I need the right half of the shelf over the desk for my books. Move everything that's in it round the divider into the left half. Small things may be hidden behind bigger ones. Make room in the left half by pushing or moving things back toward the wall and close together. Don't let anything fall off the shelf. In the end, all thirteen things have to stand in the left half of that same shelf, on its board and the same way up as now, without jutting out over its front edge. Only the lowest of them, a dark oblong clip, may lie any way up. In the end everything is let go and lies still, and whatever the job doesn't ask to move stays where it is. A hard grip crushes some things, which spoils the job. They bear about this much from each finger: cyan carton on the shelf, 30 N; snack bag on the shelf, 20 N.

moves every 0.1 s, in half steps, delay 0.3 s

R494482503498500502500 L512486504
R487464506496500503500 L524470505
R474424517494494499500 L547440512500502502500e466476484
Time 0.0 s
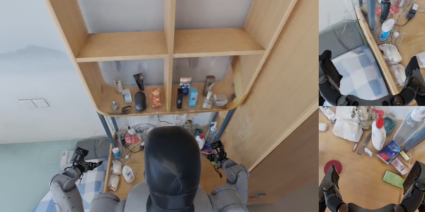C549 R585758379474554580595498532121e583750260 L391756367528556578595497468121e415742256

R465396524492490497500 L562420516498502504500e451468486
R458370529495488493486e625472613 L579404516497504506496
R456364529495490491486e639444629 L583398517498502504500
R455366520496492487468 L584392521498502504486e423456532
R453364518497496490476 L584390521499504504488e406436542
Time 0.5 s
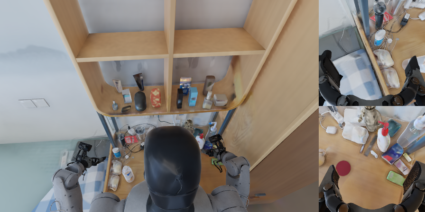C549 R578740382469560574593505535116e596746275 L402741370527559577595497470120e407737256

R454366512497498490463e634324606 L584394519499504506481
R458368513497502490475e600308598 L584394519498502504487
R464368514500506488469 L584392521499504504481e405378581
R460360511499506490482 L582390521501502506487e406336571
R452348510499508494490e506300575 L579396516499500508489
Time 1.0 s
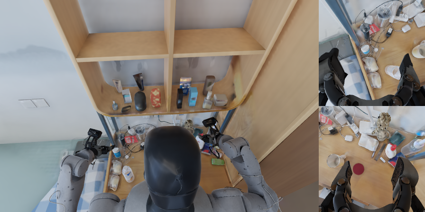C549 R564709385469567568592504538064e625719302 L423714375526561575596495471096e388719267

R446326511497510496500e489276567 L579396516499500506495
R441304517497514494500e471244551 L572394521501496506500
R439280520495516493500e449222540 L559394526499490508500e566206476
R443274523497520492500e434220524 L569392541499490508500e590278520
R448268526497522490500e421222504 L578400552501496508500
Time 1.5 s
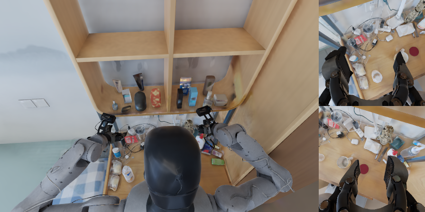C549 R554690386469569565592503540046e628690317 L445688379528562574595495469080e376674281

R463290523502524488500e421252484 L564422553
R475318519504524488500e427292470 L554430553500498502500
R493366511507520491500e449352461 L537452541
R501424504509512495500e474420464 L527466528
R504478501 L512486514
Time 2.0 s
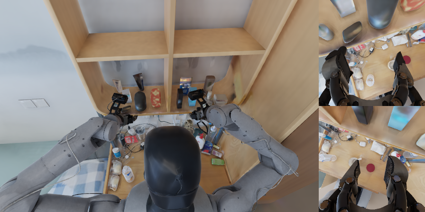C549 R543663390474574562593503535046e621662324 L461665390522563574596498474080e392632284

L505494505
hold
hold
hold
L514504516500490500500
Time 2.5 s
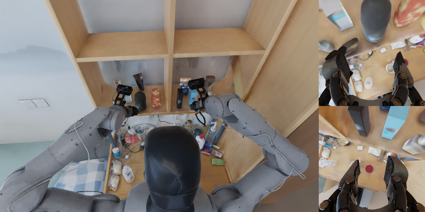C549 R543654391479572566595500530046e616647319 L464661394521563574597498474080e400625290

L526508532500482500500
L531514556500486502500
L528514578498492500500
L518514579
L513512570
L507508555
L505506541
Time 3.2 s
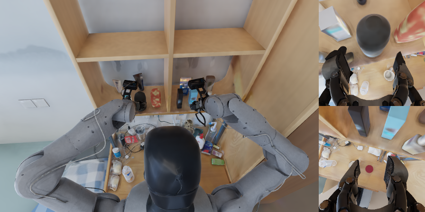C549 R543654391479572566595500530046e616647319 L470663408514564576599498484080e409622299

L501502522502498502460
L501502508502500502460
L500500502500500500460
L498500502500500500460
L498500500500500500460
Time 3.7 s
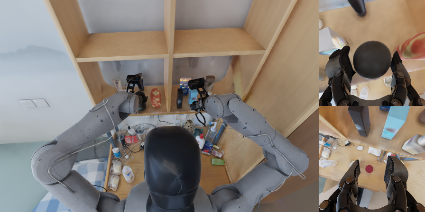C549 R543654391479572566595500531046e616647319 L472664417513564576599498484070e414622306

L498494500
L498488500
L500484502
L500478502
L500482502
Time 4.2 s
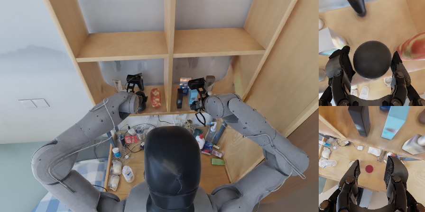C549 R543654391479572566595500531046e616647319 L472664417514565575599498484070e414622306

L500488502
L502492502
L502492502
L500494502
L500494500
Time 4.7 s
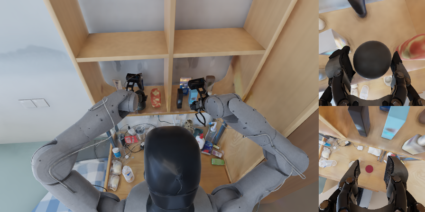C549 R543654391479572566595500531046e616647319 L472662417513564575599498484070e415621306

L500494500
L500496500
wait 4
L500494516500508500490
L502488531500516500490
L505486557500526498490
L513488574500536498490
L529500590498540498490
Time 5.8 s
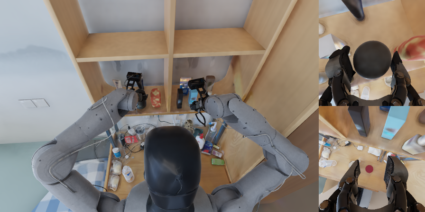C549 R543654391479572566595500531046e616647319 L472660420518563575597498478070e416623310

L550508597498544500490
L558522582498532500490
L554528567498520498490
L543528544498512498490
L528528532
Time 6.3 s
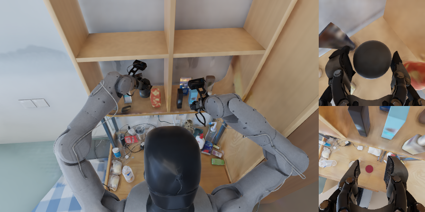C549 R543654391479572566595500531046e616647319 L482659439544563564583498445070e423631325

L512524514
L508522503
L502514500
L498508500
L498504500
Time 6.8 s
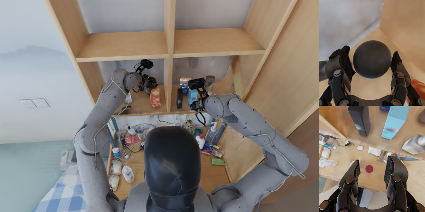C549 R543654391479572566595500531046e616647319 L489664446548563561580497440070e431637335

L500504500
L500504500
L500504500
L500504500
L500504500
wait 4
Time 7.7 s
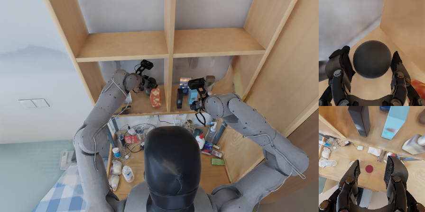C549 R543654391479572566595500531046e616647319 L488665446548563561580497440070e431637335

L500500500500500500514
L500500500500500500510
L500500500500500500508
hold
hold
hold
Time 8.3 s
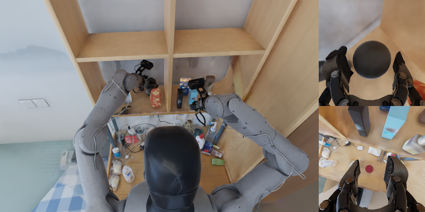C549 R543654391479572566595500531046e616647319 L488665446548563561580497440079e430637334

L490498485
L480496471
L463492455
L455492444
L453486440
L455484440
L464476439506500499500
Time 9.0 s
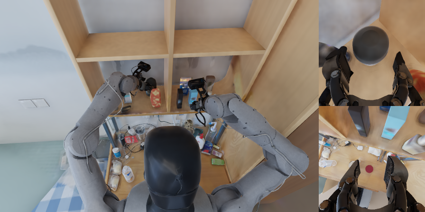C549 R543654391479572566595500531046e616647319 L482664438548563561580496440079e422633327

L472472438509500495500
L486476434511496493500
L496484435513492492500
L525496429517486490500
L544504427522480489500
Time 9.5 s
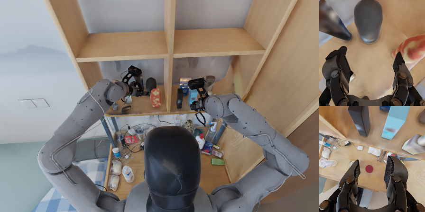C549 R543654391479572566595500531046e616647319 L474658423549558565582497442079e408630313

L564514426524480489500e478504469
L569514434524476489500e497500494
L559514451517484494500
L547516466512492498500
L522508485506496499500
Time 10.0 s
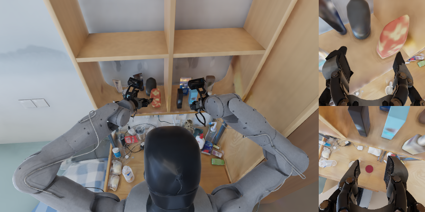C549 R543654391479572566595500531046e616647319 L483658408538538585592496461079e400629302

L511508491
hold
hold
L510504519
L517508539
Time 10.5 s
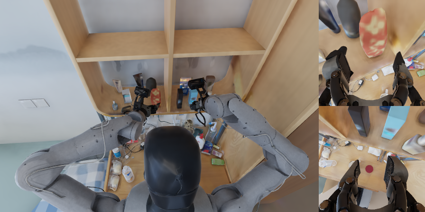C549 R543654391479572566595500531046e616647319 L489660404535533588593498464079e403628305

L521508555
L524508564
L519506553
L515506540
L507502521500500500494
L503500508500500500494
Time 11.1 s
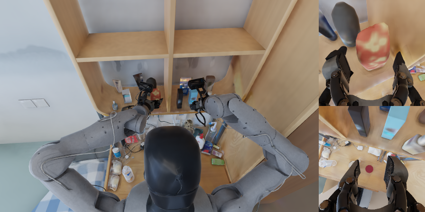C549 R543654391479572566595500531046e616647319 L494662416535533588593498464079e409628311

L502498502500500500489
L502500500500500500489
L500500500500500500489
L500500500500500500489
L500500500500500500489
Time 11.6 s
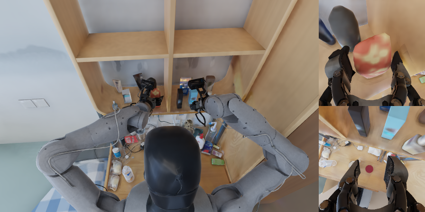C549 R543654391479572566595500531046e616647319 L495662418535533588593498464066e411628314

L500500500500500500489
L500500500500500500489
L500500500500500500489
L500500500500500500489
L500500500500500500494
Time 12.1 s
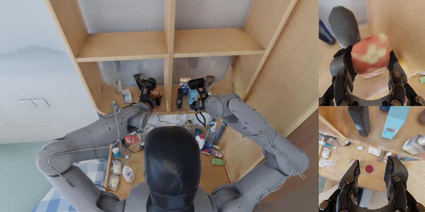C549 R543654391479572566595500531046e616647319 L495662418535533588593498464056e411628314

L500500500500500500494
L500494500500500500494
L500488500500500500504
L500484500
L502478500
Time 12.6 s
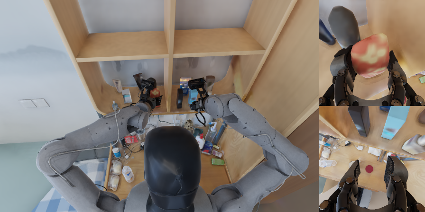C549 R543654391479572566595500531046e616647319 L495662418535533588593498464055e411627314

L502484500
L502490500
L502496500
L502496500
hold
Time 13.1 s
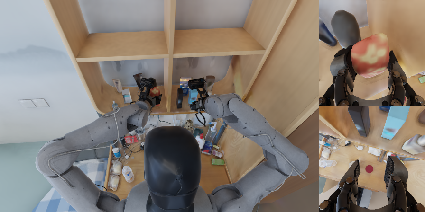C549 R543654391479572566595500531046e616647319 L495659419534534588593498464055e412627314

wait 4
L498496514500494500500
L496492530500488500500
L498500546500482500500
L499508554500480500500
L503516541500488502500
L502520529
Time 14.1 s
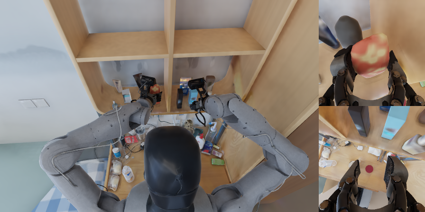C549 R543654391479572566595500531046e616647319 L494657424528533590596497472055e415626316

L500522514
L499522506
L498514502
L498510500
L498504500
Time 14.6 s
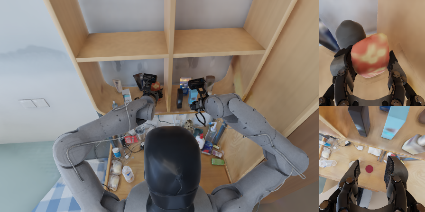C549 R543654391479572566595500531046e616647319 L495661430523533592597498477055e421627321

L498504500
L498504500
L498504500
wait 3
L500502500500498500525
L500502500500498500525
L502502498500500498517
hold
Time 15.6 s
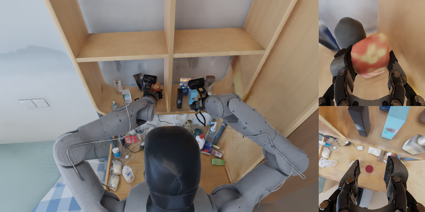C549 R543654391479572566595500531046e616647319 L494662430522533592597498477062e421628321

hold
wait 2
L496498485
L492496469
L489488446
L485486429
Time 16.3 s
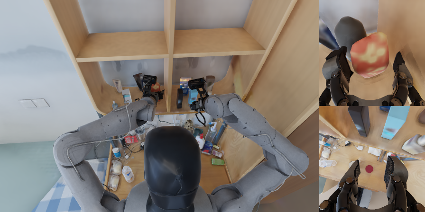C549 R543654391479572566595500531046e616647319 L494663429522533592597498477078e419627320

L470488438496502501500
L452492449490502503500e464484439
L417498473481492504494e469484440
L393506488475486507494
L380508505475476505492
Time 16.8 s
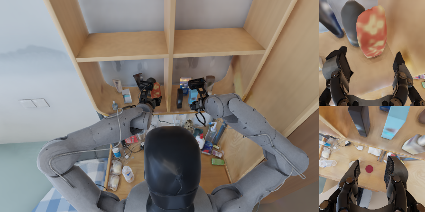C549 R543654391479572566595500531046e616647319 L488661415523538590597497476078e412626311

L377506512475468503495
L396508511479470503500
L412506513484474502500
L436506508488482500500
L453502508494486501500
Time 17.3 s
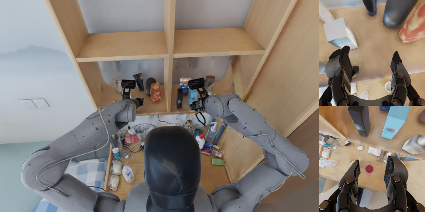C549 R543654391479572566595500531046e616647319 L461665414504559581600498497070e408623302

L477498503498492502500
L492496503
L498496502
L496496501
L498496502
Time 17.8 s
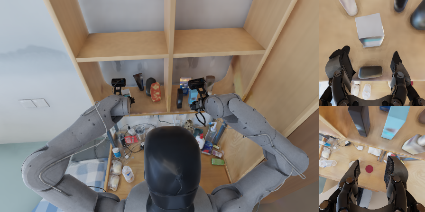C549 R543654391479572566595500531046e616647319 L452667415495564577600499507070e409623302

L498496502
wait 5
L496502518500496500500
L493504535500492500500
L493510552
L495512558
L496510550
L495510536
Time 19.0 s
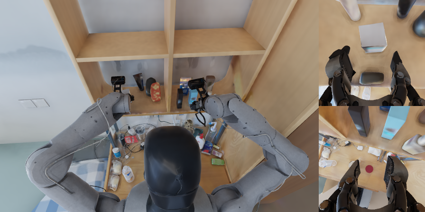C549 R543654391479572566595500531046e616647319 L450667422492563577599499511070e412623306

L500506518500500500460
L499504506500500500460
L502502502500500500460
L502502500500500500460
L502502500498500500460
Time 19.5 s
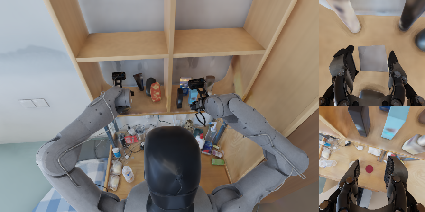C549 R543654391479572566595500531046e616647319 L449668429492563577599499511048e415624312

L500502500498500500460
hold
L500496500
L500490500
L500484500
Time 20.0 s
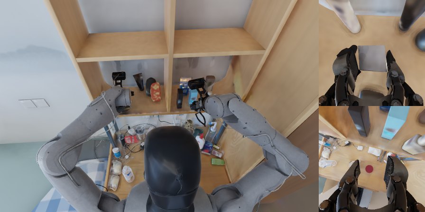C549 R543654391479572566595500531046e616647319 L450668429492564577599499511047e416624312

L500482502
L500486502
L500492500
L500496500
hold
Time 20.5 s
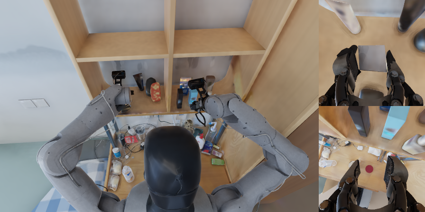C549 R543654391479572566595500531046e616647319 L450666430492564576599499511047e416623312

hold
L485494508502504500490
L472490517
L450494528500504498490
L445502537498506498490
L453514534
L474520529500500500490
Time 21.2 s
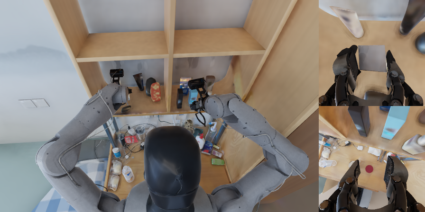C549 R543654391479572566595500531046e616647319 L446664433495563577600499507047e415624312

L492522515
L498520504
L500512500
L500508500
hold
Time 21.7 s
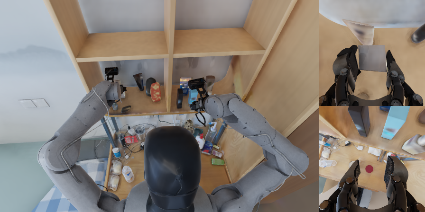C549 R543654391479572566595500531046e616647319 L439667438496563577600499506047e413627315

hold
hold
L500502500500500500514
L500502500500500500513
L500502498500500500511
hold
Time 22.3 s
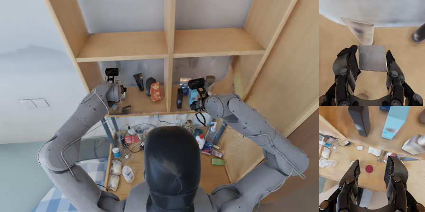C549 R543654391479572566595500531046e616647319 L439668438496563577600499506047e413627315

hold
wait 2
R487504508506506503500 L500496482
R474510517514512504500 L503494462
R454524528528518504500 L502488440
R441534539539522507500e467422441 L501488428
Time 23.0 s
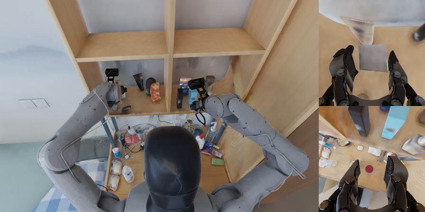C549 R543653391479570568596501528046e615646319 L439669437496564577600499506058e411627313

R443542535542512505500e464404417 L492482424504506499500
R468532542554516507500e460408416 L481480425506512499500
R489530539550514506500e471438442 L475476410514516500500
R500530532542510505500e482466467 L480474393518520498500
R508524519528508502500e487476476 L478474386521524497500e397598392
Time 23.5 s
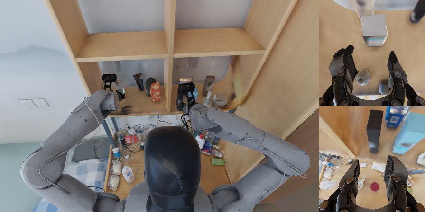C549 R529658399481550585598501521046e612639316 L438665420500562579600498502058e401629298

R507518505510504499500 L472474391523526495500e395638404
R502506498 L454474399523530493500
Re487480476 L438474405523534491500
Re483474472 L437472423522534489500
R504496501 L442468430522536487500e515742591
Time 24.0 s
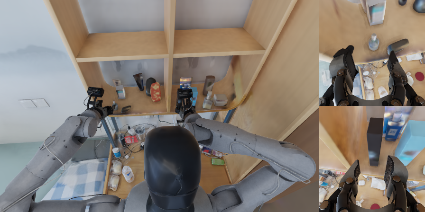C549 R529662403485533593599500516046e608632309 L428660393517548586598500480058e381655280

L442472448520526486500e525638540
Re481478473 L450484469511512489500
Re481476471 L480498485502506496500
R506496501 L492498497
hold
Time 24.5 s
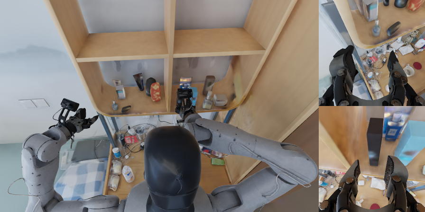C549 R528663402484534593599501517046e606630306 L415655378540534585591499458058e376700287

hold
hold
hold
hold
hold
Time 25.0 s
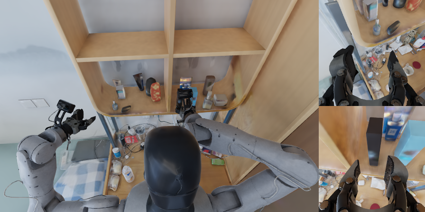C549 R529662403485533593599500516046e605628304 L414655378541533585591498458058e376702287

hold
hold
R500512518500508500493
R499524536500516500493
R493536552498510498500
R488540559e452486532
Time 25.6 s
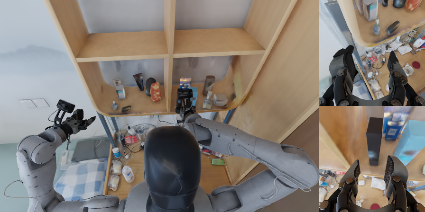C549 R529663404487532594599500514044e602627305 L414655378541533585590498458058e376702287

R495528554e454482516
R503516543
R501504524500502500461
R501504508500502500461e490496501
R500500502500500500475e492494497
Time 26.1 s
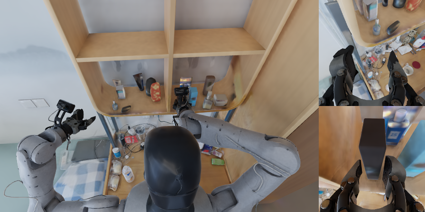C549 R528669416491533594600500510039e594625312 L414655378541533585590498458058e376702287

R500500502500500500477
R502500500500500500477
R502500500500500500477
R500494502
R500488502
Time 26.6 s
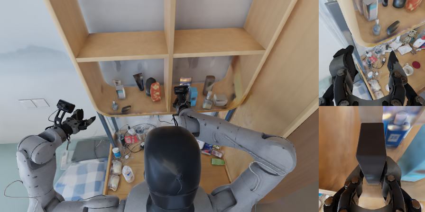C549 R528670417491533594600500510024e592624312 L414655378541533585590498458058e376702287

R500482500e481482477
R500478500e475478473
R502484500
R502492502
hold
hold
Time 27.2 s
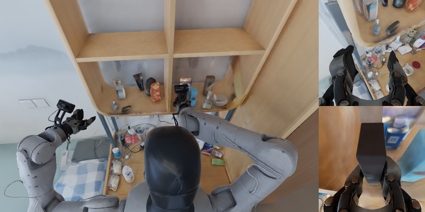C549 R528667417491533594600500510024e590622308 L414655378541533585590498458058e376702287

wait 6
R498494482500498500490
R497488463500496500490
R485486429500490500490
R474486404500486500490
R451488407502484500490e508490440
R436492419502484502490e488486454
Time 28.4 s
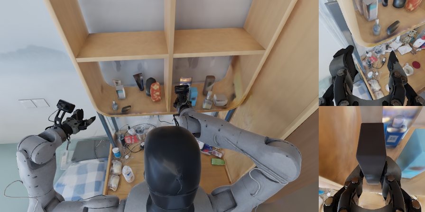C549 R527666410488534594599499512024e591620304 L414655378541533585590498458058e376702287

R414496451502484500490
R398500477502484498490
R389504518500484498490
R385508546498482498490
R391510567498484500490
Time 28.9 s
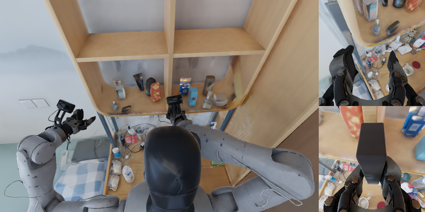C549 R510664394476532592597501525024e587618298 L414655378541533585590498458058e376702287

R396510573498484500490
R399510578498484500490
R401510580498486500490e432536586
R404510585498486500490e434546586
R400510584498484502490
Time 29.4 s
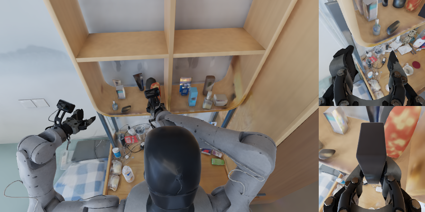C549 R482663410462532587592501540024e569620314 L414655378541533585590498457058e376702287

R412510589500480502490
R421512597500478500490
R444518594498482500490
R455524581498484500490e459586567
R469528556498490500490e473574553
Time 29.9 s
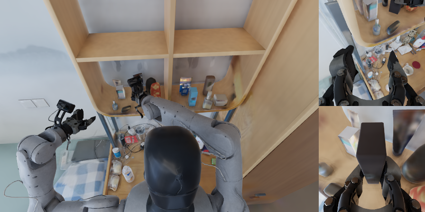C549 R460664432447532579583500555024e553632331 L414655378541533585590498457058e376702287

R477530537497494506490
R484528514
R495526505
R500516500
R500510500
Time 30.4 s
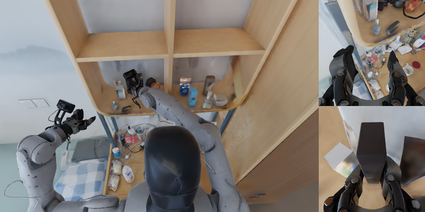C549 R452669445440532573578501563024e545646342 L414655378541533585590498457058e376702287

R502504502
R502504502
R502504502
R502504502
hold
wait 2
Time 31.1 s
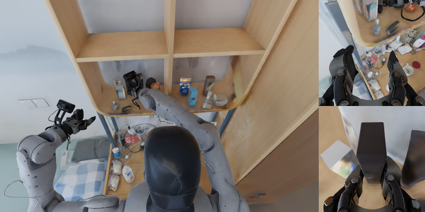C549 R452671445440532573578501563024e545647343 L414655378541533585590498457058e376702287

R500500500500500500515
R500500500500500500515
R500500500500500500513
hold
hold
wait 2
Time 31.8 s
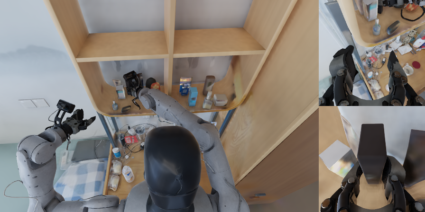C549 R452671445440532573578501563038e546646342 L414655378541533585590498457058e376702287

R512498483
R524496469
R539488449498502500500
R547482435
R540478426498506498500
R536478424498512498500e556460471
R547476413496514498500e567462466
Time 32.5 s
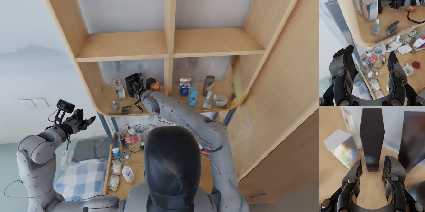C549 R459670436442533574579501561038e554639339 L414655378541533585590498457058e376702287

R567474406492516497500
R586468408493516495500
R594466409493516495500
R604466415492516497500e591476437
R602466414492514497500e589484435
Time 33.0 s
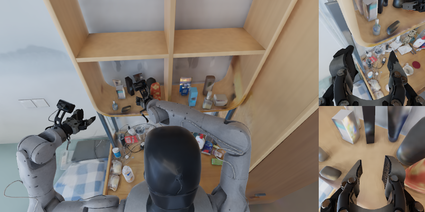C549 R475666416455540580587500549038e571629328 L414655378541533585590498457058e376702287

R602470426490514497500
R603470439492512497500
R610470464492512497500
R617474483490510497500
R625474500492510497500
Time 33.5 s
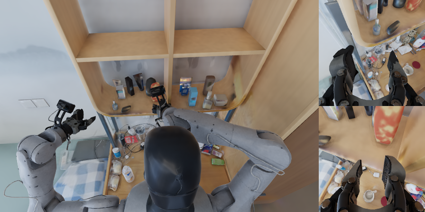C549 R501660397468549581593500536038e591624312 L414655378541533585590498457058e376702287

R634476509492510499500
R636482511500508502500
R637486514509508505500
R634498511517512508500e597584468
R632502511523514509500e598604474
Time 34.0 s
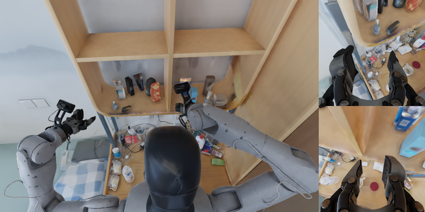C549 R533655397477555580596499528038e608630299 L414655378541533585590498457058e376702287

R612508506523512509500
R598508507521510509500
R568504503515506506500
R546502502509504505500
R520498499
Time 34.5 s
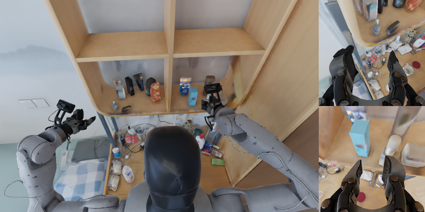C549 R564656400485537591599498517038e627648292 L414655378541533585590498457058e376702287

R504500499
hold
hold
hold
hold
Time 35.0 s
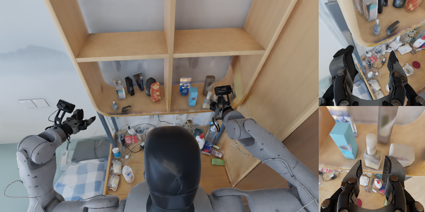C549 R570656401486533593599500515038e631655290 L414655378541533585590498457058e376702287

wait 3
R497500508500508500500
R494502517500514500500
R489506535500514498500
R489510551498512498500
R493512556498508498500
R495512554
R499510542
R500508532
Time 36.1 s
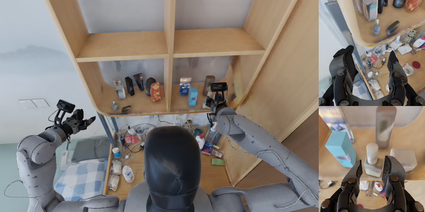C549 R568656410495532595600500505038e626648295 L414655378541533585590498457058e376702287

R500504518498500500463
R499502506498500500463
R500500500500500500476
R500500500500500500478
R500500500500500500478
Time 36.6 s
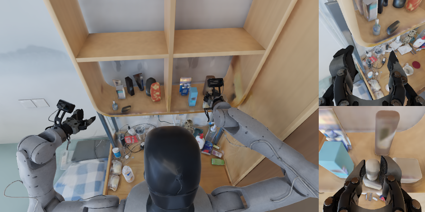C549 R568658416496533594600499505024e623645300 L414655378541533585590498457058e376702287

R500500500500500500478
R500494500
R500488500
R500482502
R500478502e489482491
R500484500e491486491
R504490501
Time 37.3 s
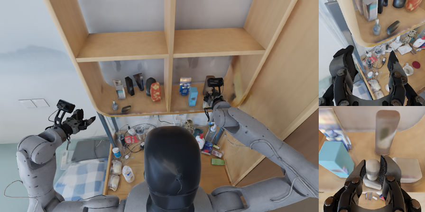C549 R567657416496534594600499505024e623644300 L414655378541533585590498457058e376702287

R504496501
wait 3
R487492490500496500490
R470486480500492500490
R436478462500484500490
R412474450502478500490
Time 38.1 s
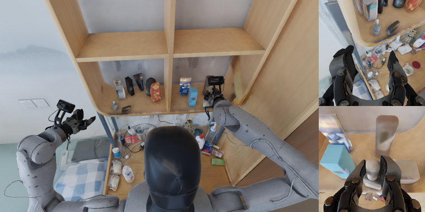C549 R567655416495534594600499506024e621642299 L414655378541533585590498457058e376702287

R392472448502478500490
R383474451502480500490
R376482458500490498490
R376494464500500498490
R369508465501498496490e427454549
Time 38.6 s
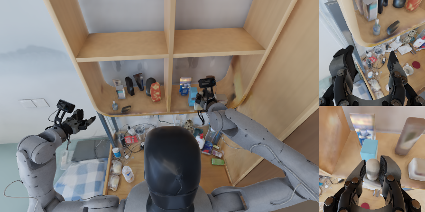C549 R546649405480533592598501521024e617638299 L414655378541533585590498457058e376702287

R369520465501492496490
R370526477498488498490
R372526490498486500490
R380520521500490500490
R387518546e395478549
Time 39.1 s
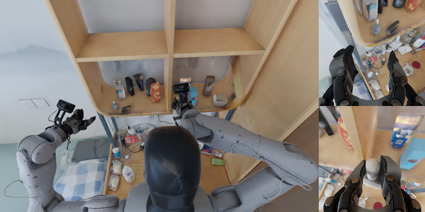C549 R515650397477533592597500524024e601628309 L414655378541533585590498457058e376702287

R394514569498502498490e378480541
R399510580499506496490
R404510586498508498490
R406510591500510498490
R421510599500510498490
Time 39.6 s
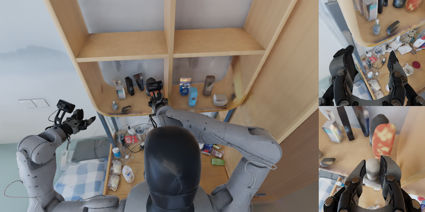C549 R488652409475533591596500526024e576625321 L414655378541533585590498457058e376702287

R430510606500508500490e371546530
R453516599500506500490e397552529
R469520587
R484526562
R492526543500504500490
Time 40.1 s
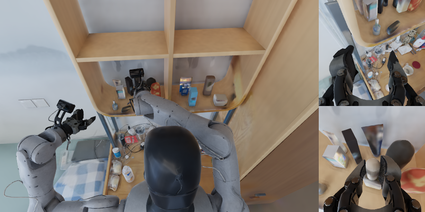C549 R470653433481533592598500520024e548632330 L414655378541533585590498457058e376702287

R495526522
R497524508
R500516502
R502508500
hold
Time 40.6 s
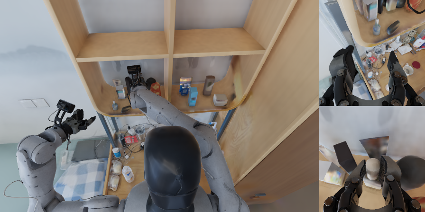C549 R467658443483533593598500518024e539640335 L414655378541533585590498457058e376702287

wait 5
R500502500500500500514
R500502500500500500512
R500502500500500500510
hold
hold
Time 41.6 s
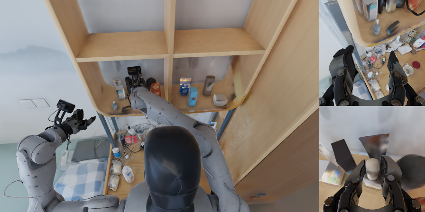C549 R468659443483533593598500518034e539640335 L414655378541533585590498457058e376702287

hold
R502498482
R507496465
R510488439
R516484421
R536488406498494500500
R557492398496492499500
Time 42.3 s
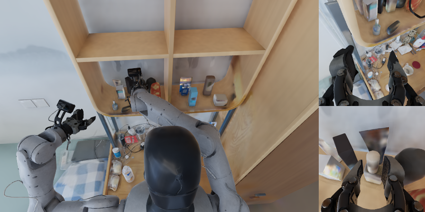C549 R469659436483533593598500518035e545636333 L414655378541533585590498457058e376702287

R579496401494492499500
R585498404494492499500
R592500409492494499511e607464433
R594500413492494499511e601470420
R593496433494498497516
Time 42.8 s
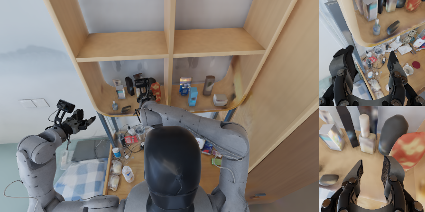C549 R483659412479538590597500523035e567625324 L414655378541533585590498457058e376702287

R589498449492502497511
R595496470488504496517
R603494485484506496512e555496430
R619492503482512498519e547500433
R631488513480514495514
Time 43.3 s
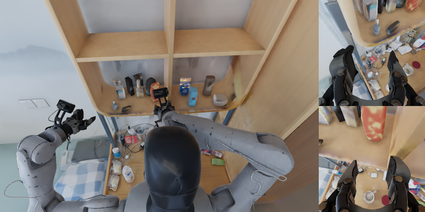C549 R505661396478547585597499525059e588621308 L414655378541533585590498457058e376702287

R635492519480514495518
R634490521484514498512
R631502519492512501507
R631508519502512502500
R627524516508514503500e579556478
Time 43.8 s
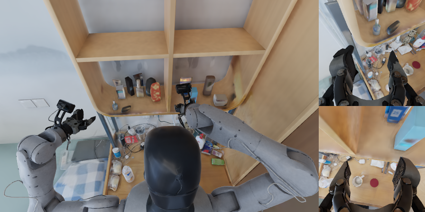C549 R536661397488563577599498516087e601624296 L414655378541533585590498457058e376702287

R625532516514516504500e581566480
R621538516516518504500
R619538515518520502500
R603534513516516502500
R590532509512514502500
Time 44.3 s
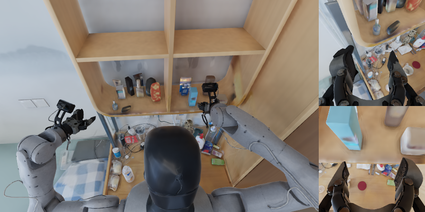C549 R568666403498556583600499503088e616635290 L414655378541533585590498457058e376702287

R564520506508510501500
R544516504506508501500
R522506503
R506504501
hold
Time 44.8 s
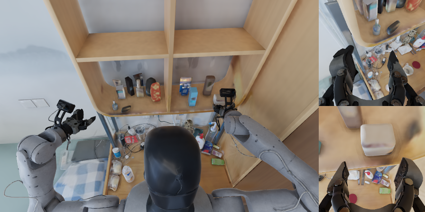C549 R587672405508546588600499491088e626646286 L414655378541533585590498457058e376702287

hold
R504502519500498500500
R505504539
R507508555
R506512563
R505512553
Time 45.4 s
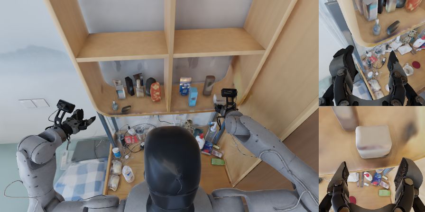C549 R589672409508546589600499492088e626646288 L414655378541533585590498457058e376702287

R505510539
R501504520500498500460
R501502506500498500460
R500500502500500500460
R502500500500500500460
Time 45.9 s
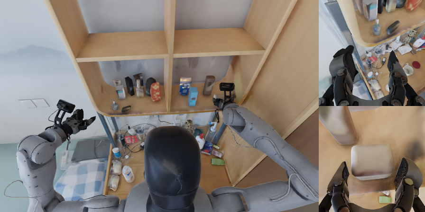C549 R589674420507546589600499492076e623644296 L414655378541533585590498457058e376702287

R502500500500500500460
hold
R502494500
R502488500
R500482502
R498480502
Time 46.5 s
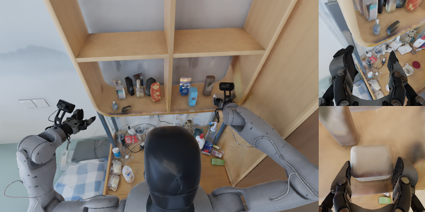C549 R589674420507546589600499493076e623643296 L414655378541533585590498457058e376702287

R498486502
R498492500
R498496500
R498496500
hold
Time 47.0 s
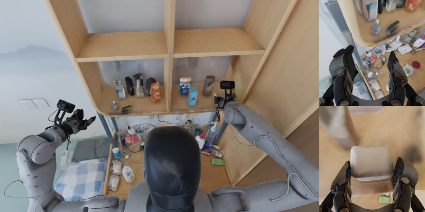C549 R590672420507546588600499492076e622643296 L414655378541533585590498457058e376702287

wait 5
R485494490500496500490
R468488480500492500490
R435484459500484500490
R413484442500478500490
R396484434500474500490
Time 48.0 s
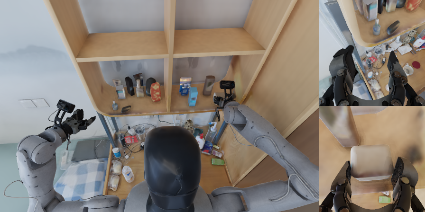C549 R587670418505546589600499495076e623643295 L414655378541533585590498457058e376702287

R390486431502472500490e511514491
R383484437502472500490e505508505
R380484444500476502490
R377484454500482500490
R376482458500488498490
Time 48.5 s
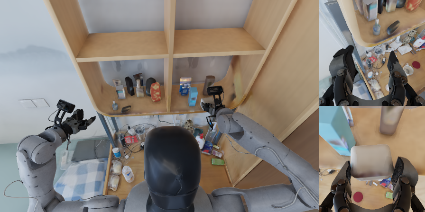C549 R561666403485546588599500517076e622641292 L414655378541533585590498457058e376702287

R374492464501500496490
R373500468501510496490e412434559
R369518467499502496490e411446565
R365526467499492496490
R373530484499488496490
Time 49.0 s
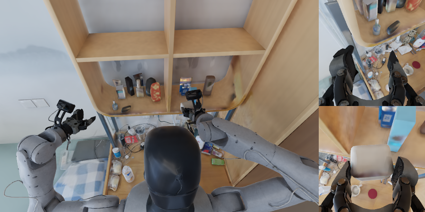C549 R531662393482545587598501519076e611632299 L414655378541533585590498457058e376702287

R375526500500484498490
R385522536498486500490
R387520562498486500490e397484545
R397514581498490498490e392490539
R408512589501494496490
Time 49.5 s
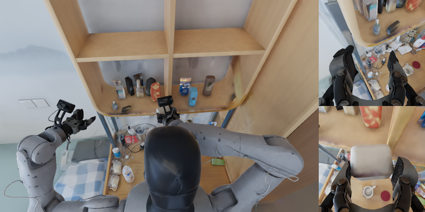C549 R499666391473545585596501530076e589624314 L414655378541533585590498457058e376702287

R406508591500492498490
R406512591498492500490
R409510581500494500490
R408514569500492498490
R414520539500492498490
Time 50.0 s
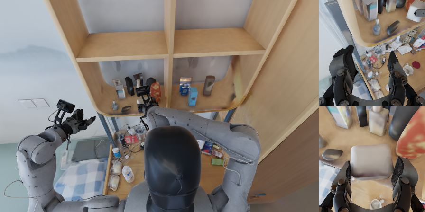C549 R473667412465546582592501539076e565625324 L414655378541533585590498457058e376702287

R425522519500494500490
R442526509
R459528509e471534524
R481528506e491528525
R492528501
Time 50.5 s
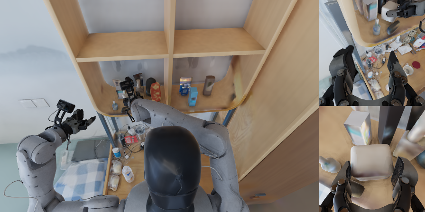C549 R454670421460545580590501545076e547633332 L414655378541533585590498457058e376702287

R500516502
R504508502
R504504502
R504502502
R504502502
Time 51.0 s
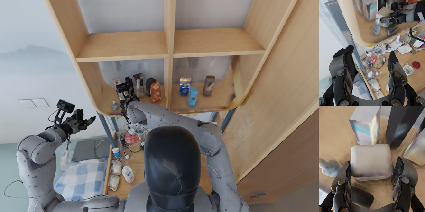C549 R451675422460546579589501545076e544637335 L414655378541533585590498457058e376702287

R504502502
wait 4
R500500500500498500514
R500500500500498500512
R500500500500500500510
hold
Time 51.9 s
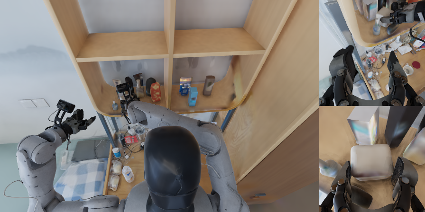C549 R451675422460546579589501545076e545637335 L414655378541533585590498457058e376702287

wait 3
R508496485
R516492470
R527472449
R532456438
R557450437500502500500
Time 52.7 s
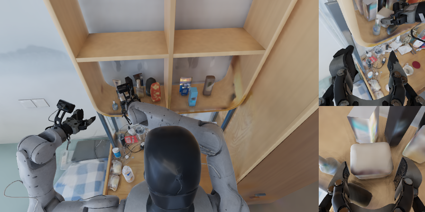C549 R453675419460546579589500545086e548635334 L414655378541533585590498457058e376702287

R578456441500504500500
R603466451498508500496
R617472455498510500500
R626476460496512499486
R626478462496512499488
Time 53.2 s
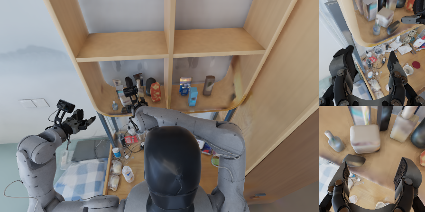C549 R468667405463547580591500542085e564627326 L414655378541533585590498457058e376702287

R623478469496514499483
R618480475496516498489e572486429
R612480488496516498485e556488429
R611478500496518498491
R617478517492520499495
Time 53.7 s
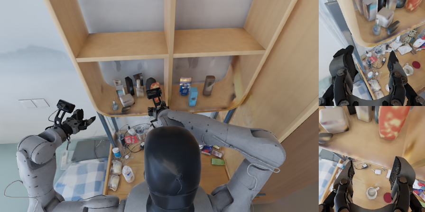C549 R498663396473552581595500531063e586623314 L414655378541533585590498457058e376702287

R623476528490520499500
R624474538492520499500
R624474542492520501500
R608478538492518501500
R594480534492516501500e506500485
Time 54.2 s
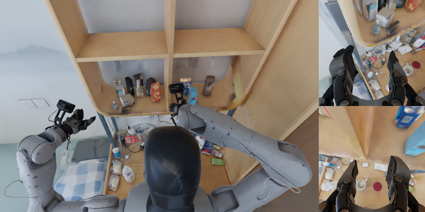C549 R527659400487558580599499516054e596622303 L414655378541533585590498457058e376702287

R566486523496512499500
R548488516498510500500
R521494507
R509494505
hold
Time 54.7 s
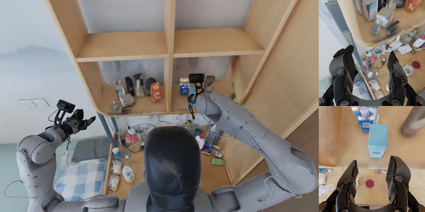C549 R547656406497563577600499505054e599623299 L414655378541533585590498457058e376702287

hold
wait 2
R502512516500502500500
R500524534500504500500
R498536550
R497540558
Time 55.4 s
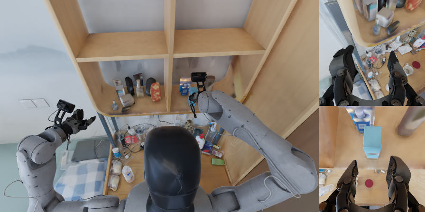C549 R548655408497563578600499504054e598623301 L414655378541533585590498457058e376702287

R497530552
R499518540
R499506522500500500492
R501504508500500500492
R500502502500500500484
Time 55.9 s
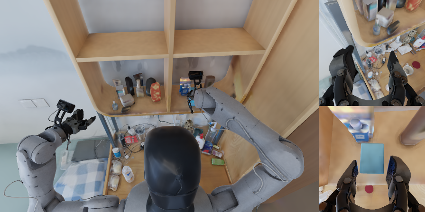C549 R547661420498563577600499503054e596624308 L414655378541533585590498457058e376702287

R500502500500500500484
R500502500500500500484
R500500500500500500484
R500500500500500500484
R500502500500500500484
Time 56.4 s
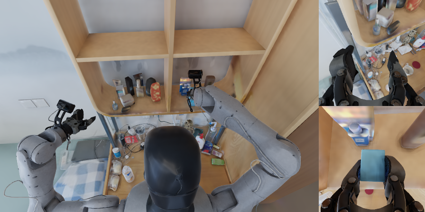C549 R547662421498563577600499503036e595624310 L414655378541533585590498457058e376702287

R500502500500500500492
R500500500500500500492
R500494500500500500492
R500488500
R500484500
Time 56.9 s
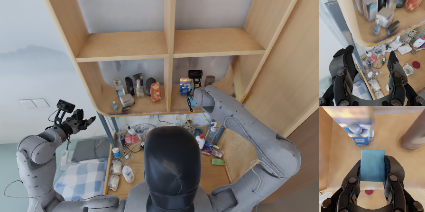C549 R547662421498563577600499503035e595624310 L414655378541533585590498457058e376702287

R500480500
R500484500
R500490502
R500496502
hold
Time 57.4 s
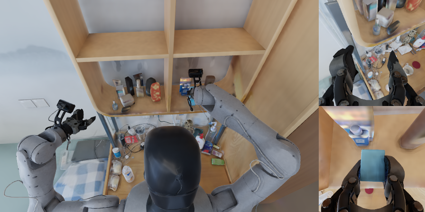C549 R547660421498564577600499503035e594624310 L414655378541533585590498457058e376702287

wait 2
R488492486500498500490
R475488473500496500490
R449484443500488500490
R430486420500482500490
R415490406502480500490
R413494406502480500490
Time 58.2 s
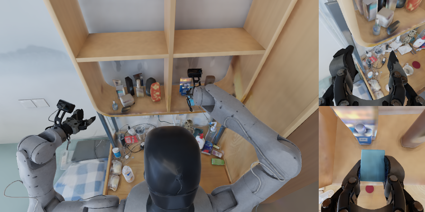C549 R543658416496564577600499506035e594623307 L414655378541533585590498457058e376702287

R400496415500478500490
R393496426500480500490
R382498461500482500490
R377500488500482500490
R379504529500486500490
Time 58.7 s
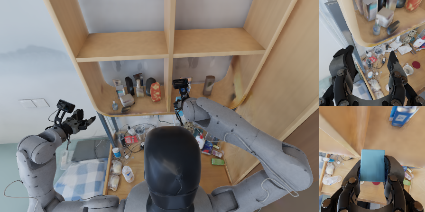C549 R520657395482564575597500523035e591621303 L414655378541533585590498457058e376702287

R384506554500488500490
R394506575500492500490
R399506582500494500490
R404508586498494500490e399540580
R408512591498494498490e395556581
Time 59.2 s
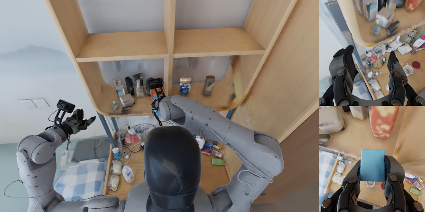C549 R492656403473563573594500534035e573621313 L414655378541533585590498457058e376702287

R415518580
R425522565498496502490
R451524548
R471526537
R486524516
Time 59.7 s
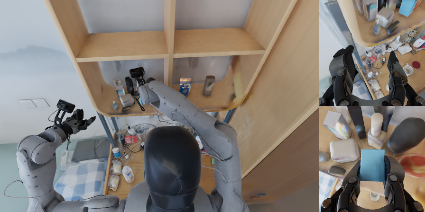C549 R471657423470563571592500539035e551630328 L414655378541533585590498457058e376702287

R495524505
R500514500e513506512
R500508500e511506511
R496504498
hold
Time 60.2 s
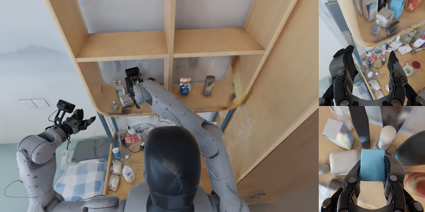C549 R468662428471563572592499538035e543636333 L414655378541533585590498457058e376702287

hold
hold
R500500498500500500514
R500500498500500500514
R500500498500500500511
hold
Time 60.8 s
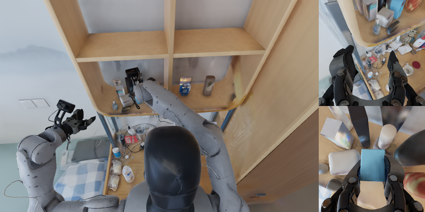C549 R467663428470564571592500538037e544636334 L414655378541533585590498457058e376702287

hold
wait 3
R506498483
R515496466
R523490446
R530488437
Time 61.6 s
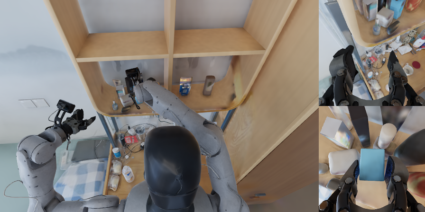C549 R468663426470564571592500538048e547635333 L414655378541533585590498457058e376702287

R550486424504500501500
R569488418508502503500e613468470
R591488417511504505507e631478466
R601490420513504506507
R606492431513504506517
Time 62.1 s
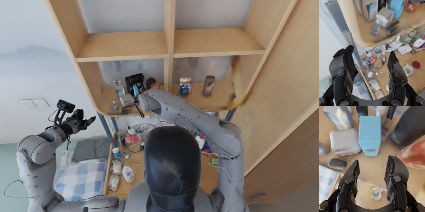C549 R478661410471561574593500537048e564627326 L414655378541533585590498457058e376702287

R602492445511506505513
R603492471509510505518
R600488491510510503512e576508445
R615488517510514503518e570510444
R627488534512516504512
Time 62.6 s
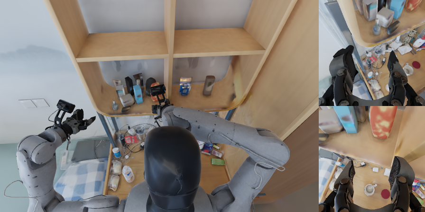C549 R502659395473551581595500532070e592626317 L414655378541533585590498457058e376702287

R611490547510518503507
R590494552508518503500
R567494575510520501500
R558494598510524501500e475494525
R542502600508522501500e459488535
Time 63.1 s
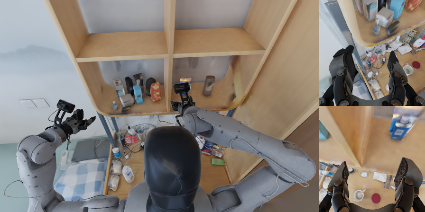C549 R528656403483543589598500519088e604630310 L414655378541533585590498457058e376702287

R530504595510520499500
R519506571506514499500
R512510550502510498500
R507504527e479490507
R503506510e486490496
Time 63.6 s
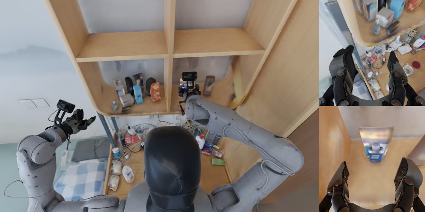C549 R538654425498534594600500502088e600629315 L414655378541533585590498457058e376702287

hold
hold
hold
hold
hold
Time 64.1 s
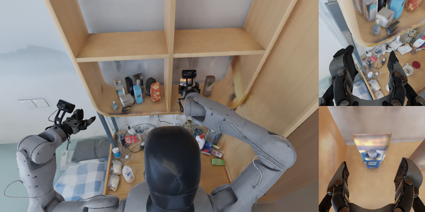C549 R539655428501533594600499499088e596628317 L414655378541533585590498457058e376702287

hold
R499492510
R499482522
R500494534
R501512542500498500500e474496515
R500526546e473498519
R506522547
R501518538
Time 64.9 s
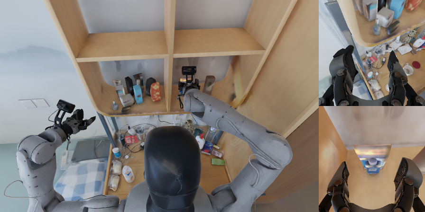C549 R538653435499533594600500501088e593628319 L414655378541533585590498457058e376702287

R500514530
R500506516500500500460
R501506504498500500460
R500504500498500498460
R500504500500500498460
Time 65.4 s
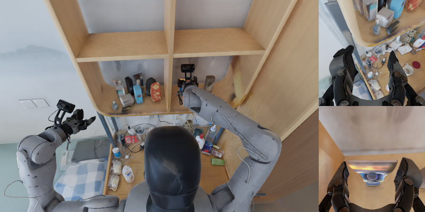C549 R539656443500533594600500501076e589629323 L414655378541533585590498457058e376702287

R500504500500500500460
R502504500500500500460
R500496500
R500490500
R500486500
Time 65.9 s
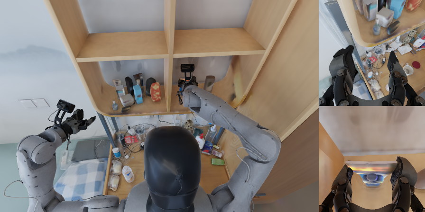C549 R539656443500533594600499501073e589629323 L414655378541533585590498457058e376702287

R500480502e483486488
R500484502e485488490
R500486500
R500494500
R500494500
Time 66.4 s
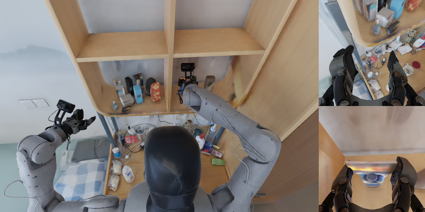C549 R539655443499534594600499501073e588628323 L414655378541533585590498457058e376702287

R500494500
R500494500
hold
hold
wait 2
R498494484
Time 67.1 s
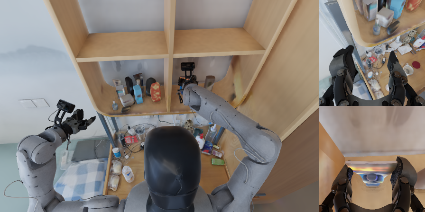C549 R538654443499533594600499501073e588627320 L414655378541533585590498457058e376702287

R494490467500498500490
R485488431500492502490
R482488405500488502490
R477488384500484502490
R476490376500484500490
R467492379500482500490
R458494384500480502490
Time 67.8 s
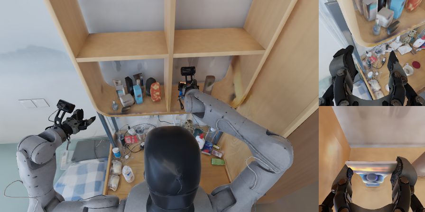C549 R536652426494533594600499507073e594625312 L414655378541533585590498457058e376702287

R440496404500480502490
R423496424500478502490
R400500443500476500490
R383502455500476500490e456478512
R376508478500478500490e438476530
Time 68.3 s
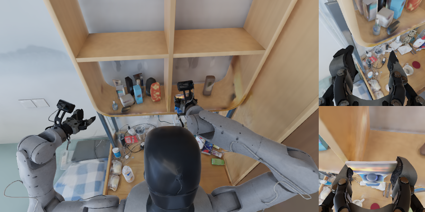C549 R524651400478534592597501523073e600624300 L414655378541533585590498457058e376702287

R379506499500480498490
R384508527498484498490
R387506550498488500490
R393508565498492500490
R396508571498494500490
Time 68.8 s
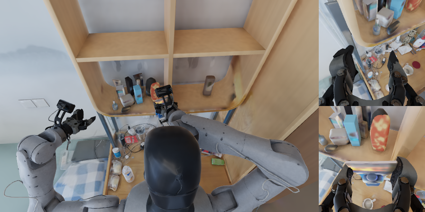C549 R495650397462533587592500540073e587621307 L414655378541533585590498457058e376702287

R413516565
R430522558500496500490e436528558
R454528543e460526547
R470530528
R484524512
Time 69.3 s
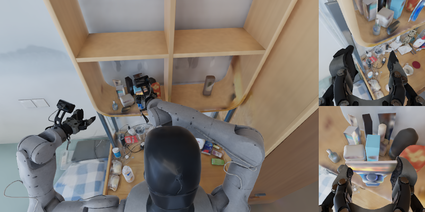C549 R473651414458532585590500544073e568622320 L414655378541533585590498457058e376702287

R494522503
R500516500
R500512500
R500506500
R500506500
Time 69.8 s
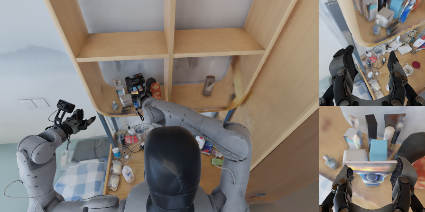C549 R469656417457532584589500545073e563625325 L414655378541533585590498457058e376702287

R502506500
R502506500
R500504500
R500504500
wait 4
R500504500498500500514
R500502500498500500514
R500502500500500500511
R498494500
R498496500
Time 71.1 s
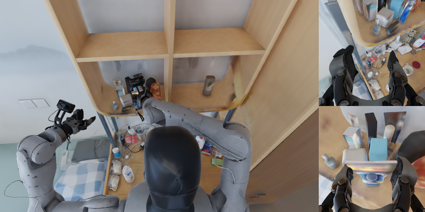C549 R469657417458534584589501545083e563625326 L414655378541533585590498457058e376702287

hold
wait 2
R508494485
R516492468
R529490443
R542488427
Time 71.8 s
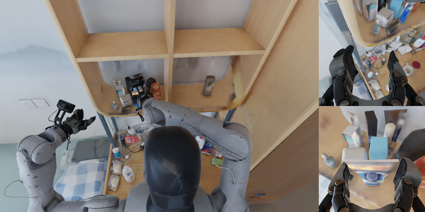C549 R469657416458533584589501545085e566625324 L414655378541533585590498457058e376702287

R568488426500504500500
R594490431498508500500
R608494445498510500500
R610496458498512500500
R609498480494516497495
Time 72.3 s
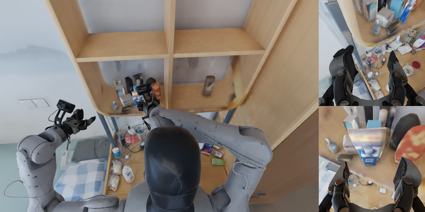C549 R483656401461534585591500542085e578622316 L414655378541533585590498457058e376702287

R603496495490516497495
R611492514488518496491
R622494526486520496494e540506453
R618492537486520498492e527504461
R611490543488520498495
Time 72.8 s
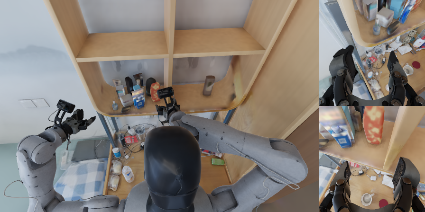C549 R510656396473541587595499530079e594622305 L414655378541533585590498457058e376702287

R610492554486522498494
R609494562484524498500
R612494569486524498500
R612500569486522498500
R612504569488520498500
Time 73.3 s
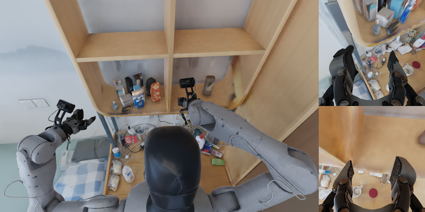C549 R538654407490554584599500513068e599623300 L414655378541533585590498457058e376702287

R610504567490520501500e509518541
R598504557492516501500e513520540
R582506549494512503500
R560506536496510501500
R545506526496508501500
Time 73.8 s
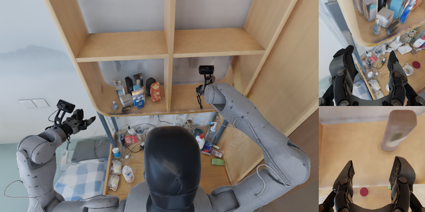C549 R564654423504561579600499496068e598624305 L414655378541533585590498457058e376702287

R521504513
R507502505
hold
hold
hold
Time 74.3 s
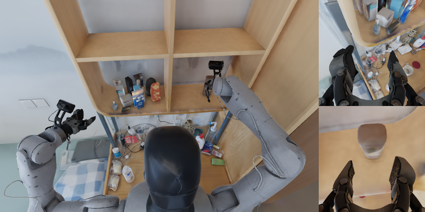C549 R573654428507563577600499491068e599626311 L414655378541533585590498457058e376702287

hold
R502502518500498500500
R503504537
R505508553
R502510561
R502510551
R499508538
R497502520500498500460
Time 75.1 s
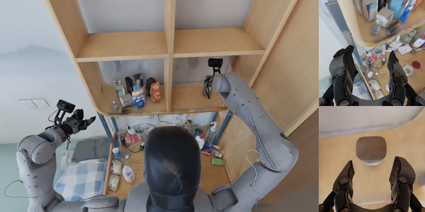C549 R574655438506563577600499492068e596628316 L414655378541533585590498457058e376702287

R497500506500498500460e503508508
R498498500500500500460
R498498500500500500460
R498498500500500500460
R498498500500500500460
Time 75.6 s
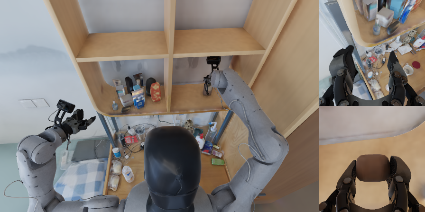C549 R575657443506564577600499493055e593630322 L414655378541533585590498457058e376702287

R498492500
R498486500
R498482502
R498482502
R498490502
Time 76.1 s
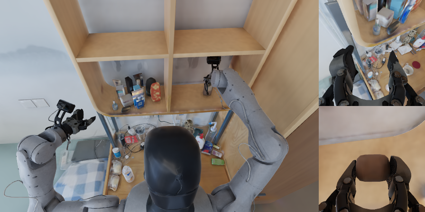C549 R575656443507564577600499493055e593630322 L414655378541533585590498457058e376702287

R498496500
hold
hold
R485494488500498500490
R473490474500494500490
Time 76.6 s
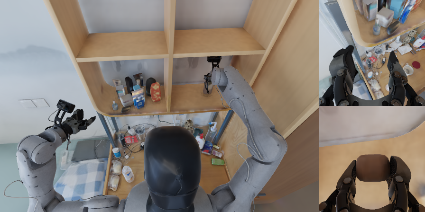C549 R575654443507564577600499493055e593629321 L414655378541533585590498457058e376702287

R446484449502490500490
R428484430502486502490
R410486418502482502490
R408490414502482500490
R405494409500482500490e526500467
R405494409500482500490e525504475
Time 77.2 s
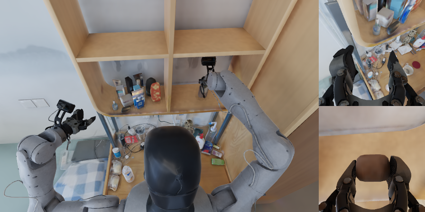C549 R561652430499564577600500502055e595626314 L414655378541533585590498457058e376702287

R403494411502480502490
R405494411502480500490
R402494417502482500490
R397492420502484500490
R387494435500484498490
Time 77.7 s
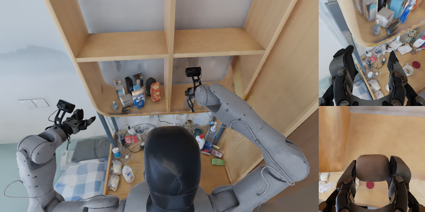C549 R537652408487564576598500517055e598625307 L414655378541533585590498457058e376702287

R382494448500484498490e453486520
R378498476502486498490e439488536
R377500498500486500490
R393504533500490500490
R404504560500492500490
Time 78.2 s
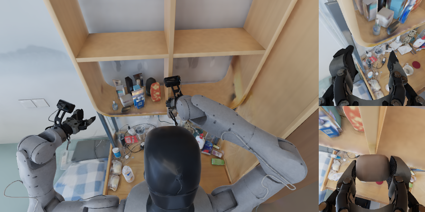C549 R509650394477563574595500530055e589622308 L414655378541533585590498457058e376702287

R432514574500494500490
R452520576500494498490
R474524561
R484524544498498500490
R493522521
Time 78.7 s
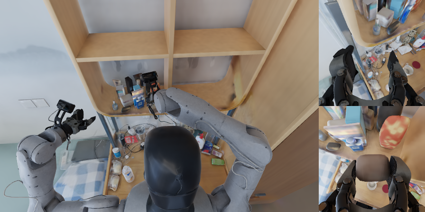C549 R488651407470563572593500538055e573622319 L414655378541533585590498457058e376702287

R501520510
R502512502
R502506500
hold
hold
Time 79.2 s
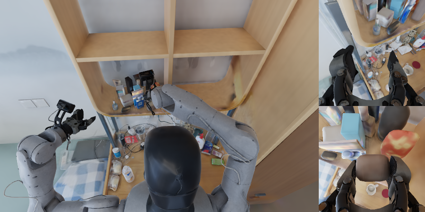C549 R486656413470564571592500539055e568625324 L414655378541533585590498457058e376702287

hold
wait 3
R500500500500500500514
R500500500500500500514
R500500500500500500512
hold
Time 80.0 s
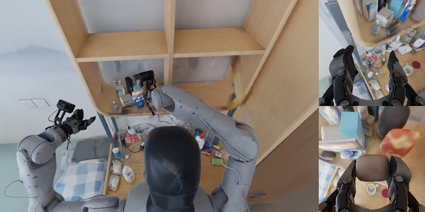C549 R486656413470564571592500539056e569625325 L414655378541533585590498457058e376702287

hold
hold
R509498481
R517494462
R529484433
R541480415502498500500
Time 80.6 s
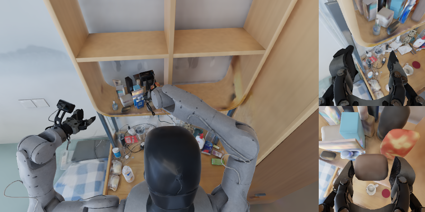C549 R487657412470564571592500538067e571624323 L414655378541533585590498457058e376702287

R562468413502488500500
R581458420502480500500
R593454437502480502500
R591458447501480504500e607538467
R571468467501486504500e579536484
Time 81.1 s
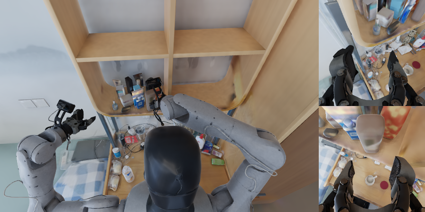C549 R499652393465564568589500546067e586623314 L414655378541533585590498457058e376702287

R545476476499490504500
R522490489
R508494497
hold
hold
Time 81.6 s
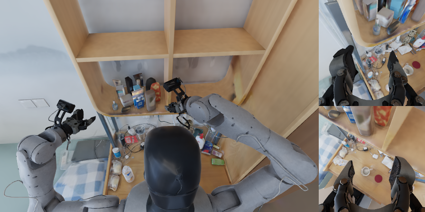C549 R514645384456563564583502555067e604628307 L414655378541533585590498457058e376702287

hold
hold
hold
hold
hold
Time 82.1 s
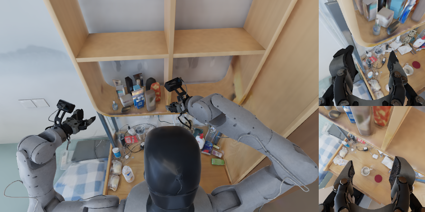C549 R514645384456563564583501556067e605629306 L414655378541533585590498457058e376702287

hold
hold
hold
hold
hold
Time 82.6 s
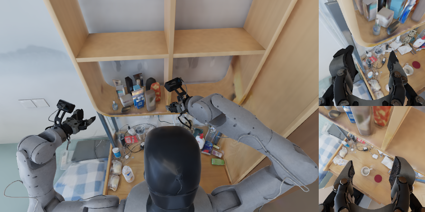C549 R514645384456563564583501556067e605629306 L414655378541533585590498457058e376702287

done
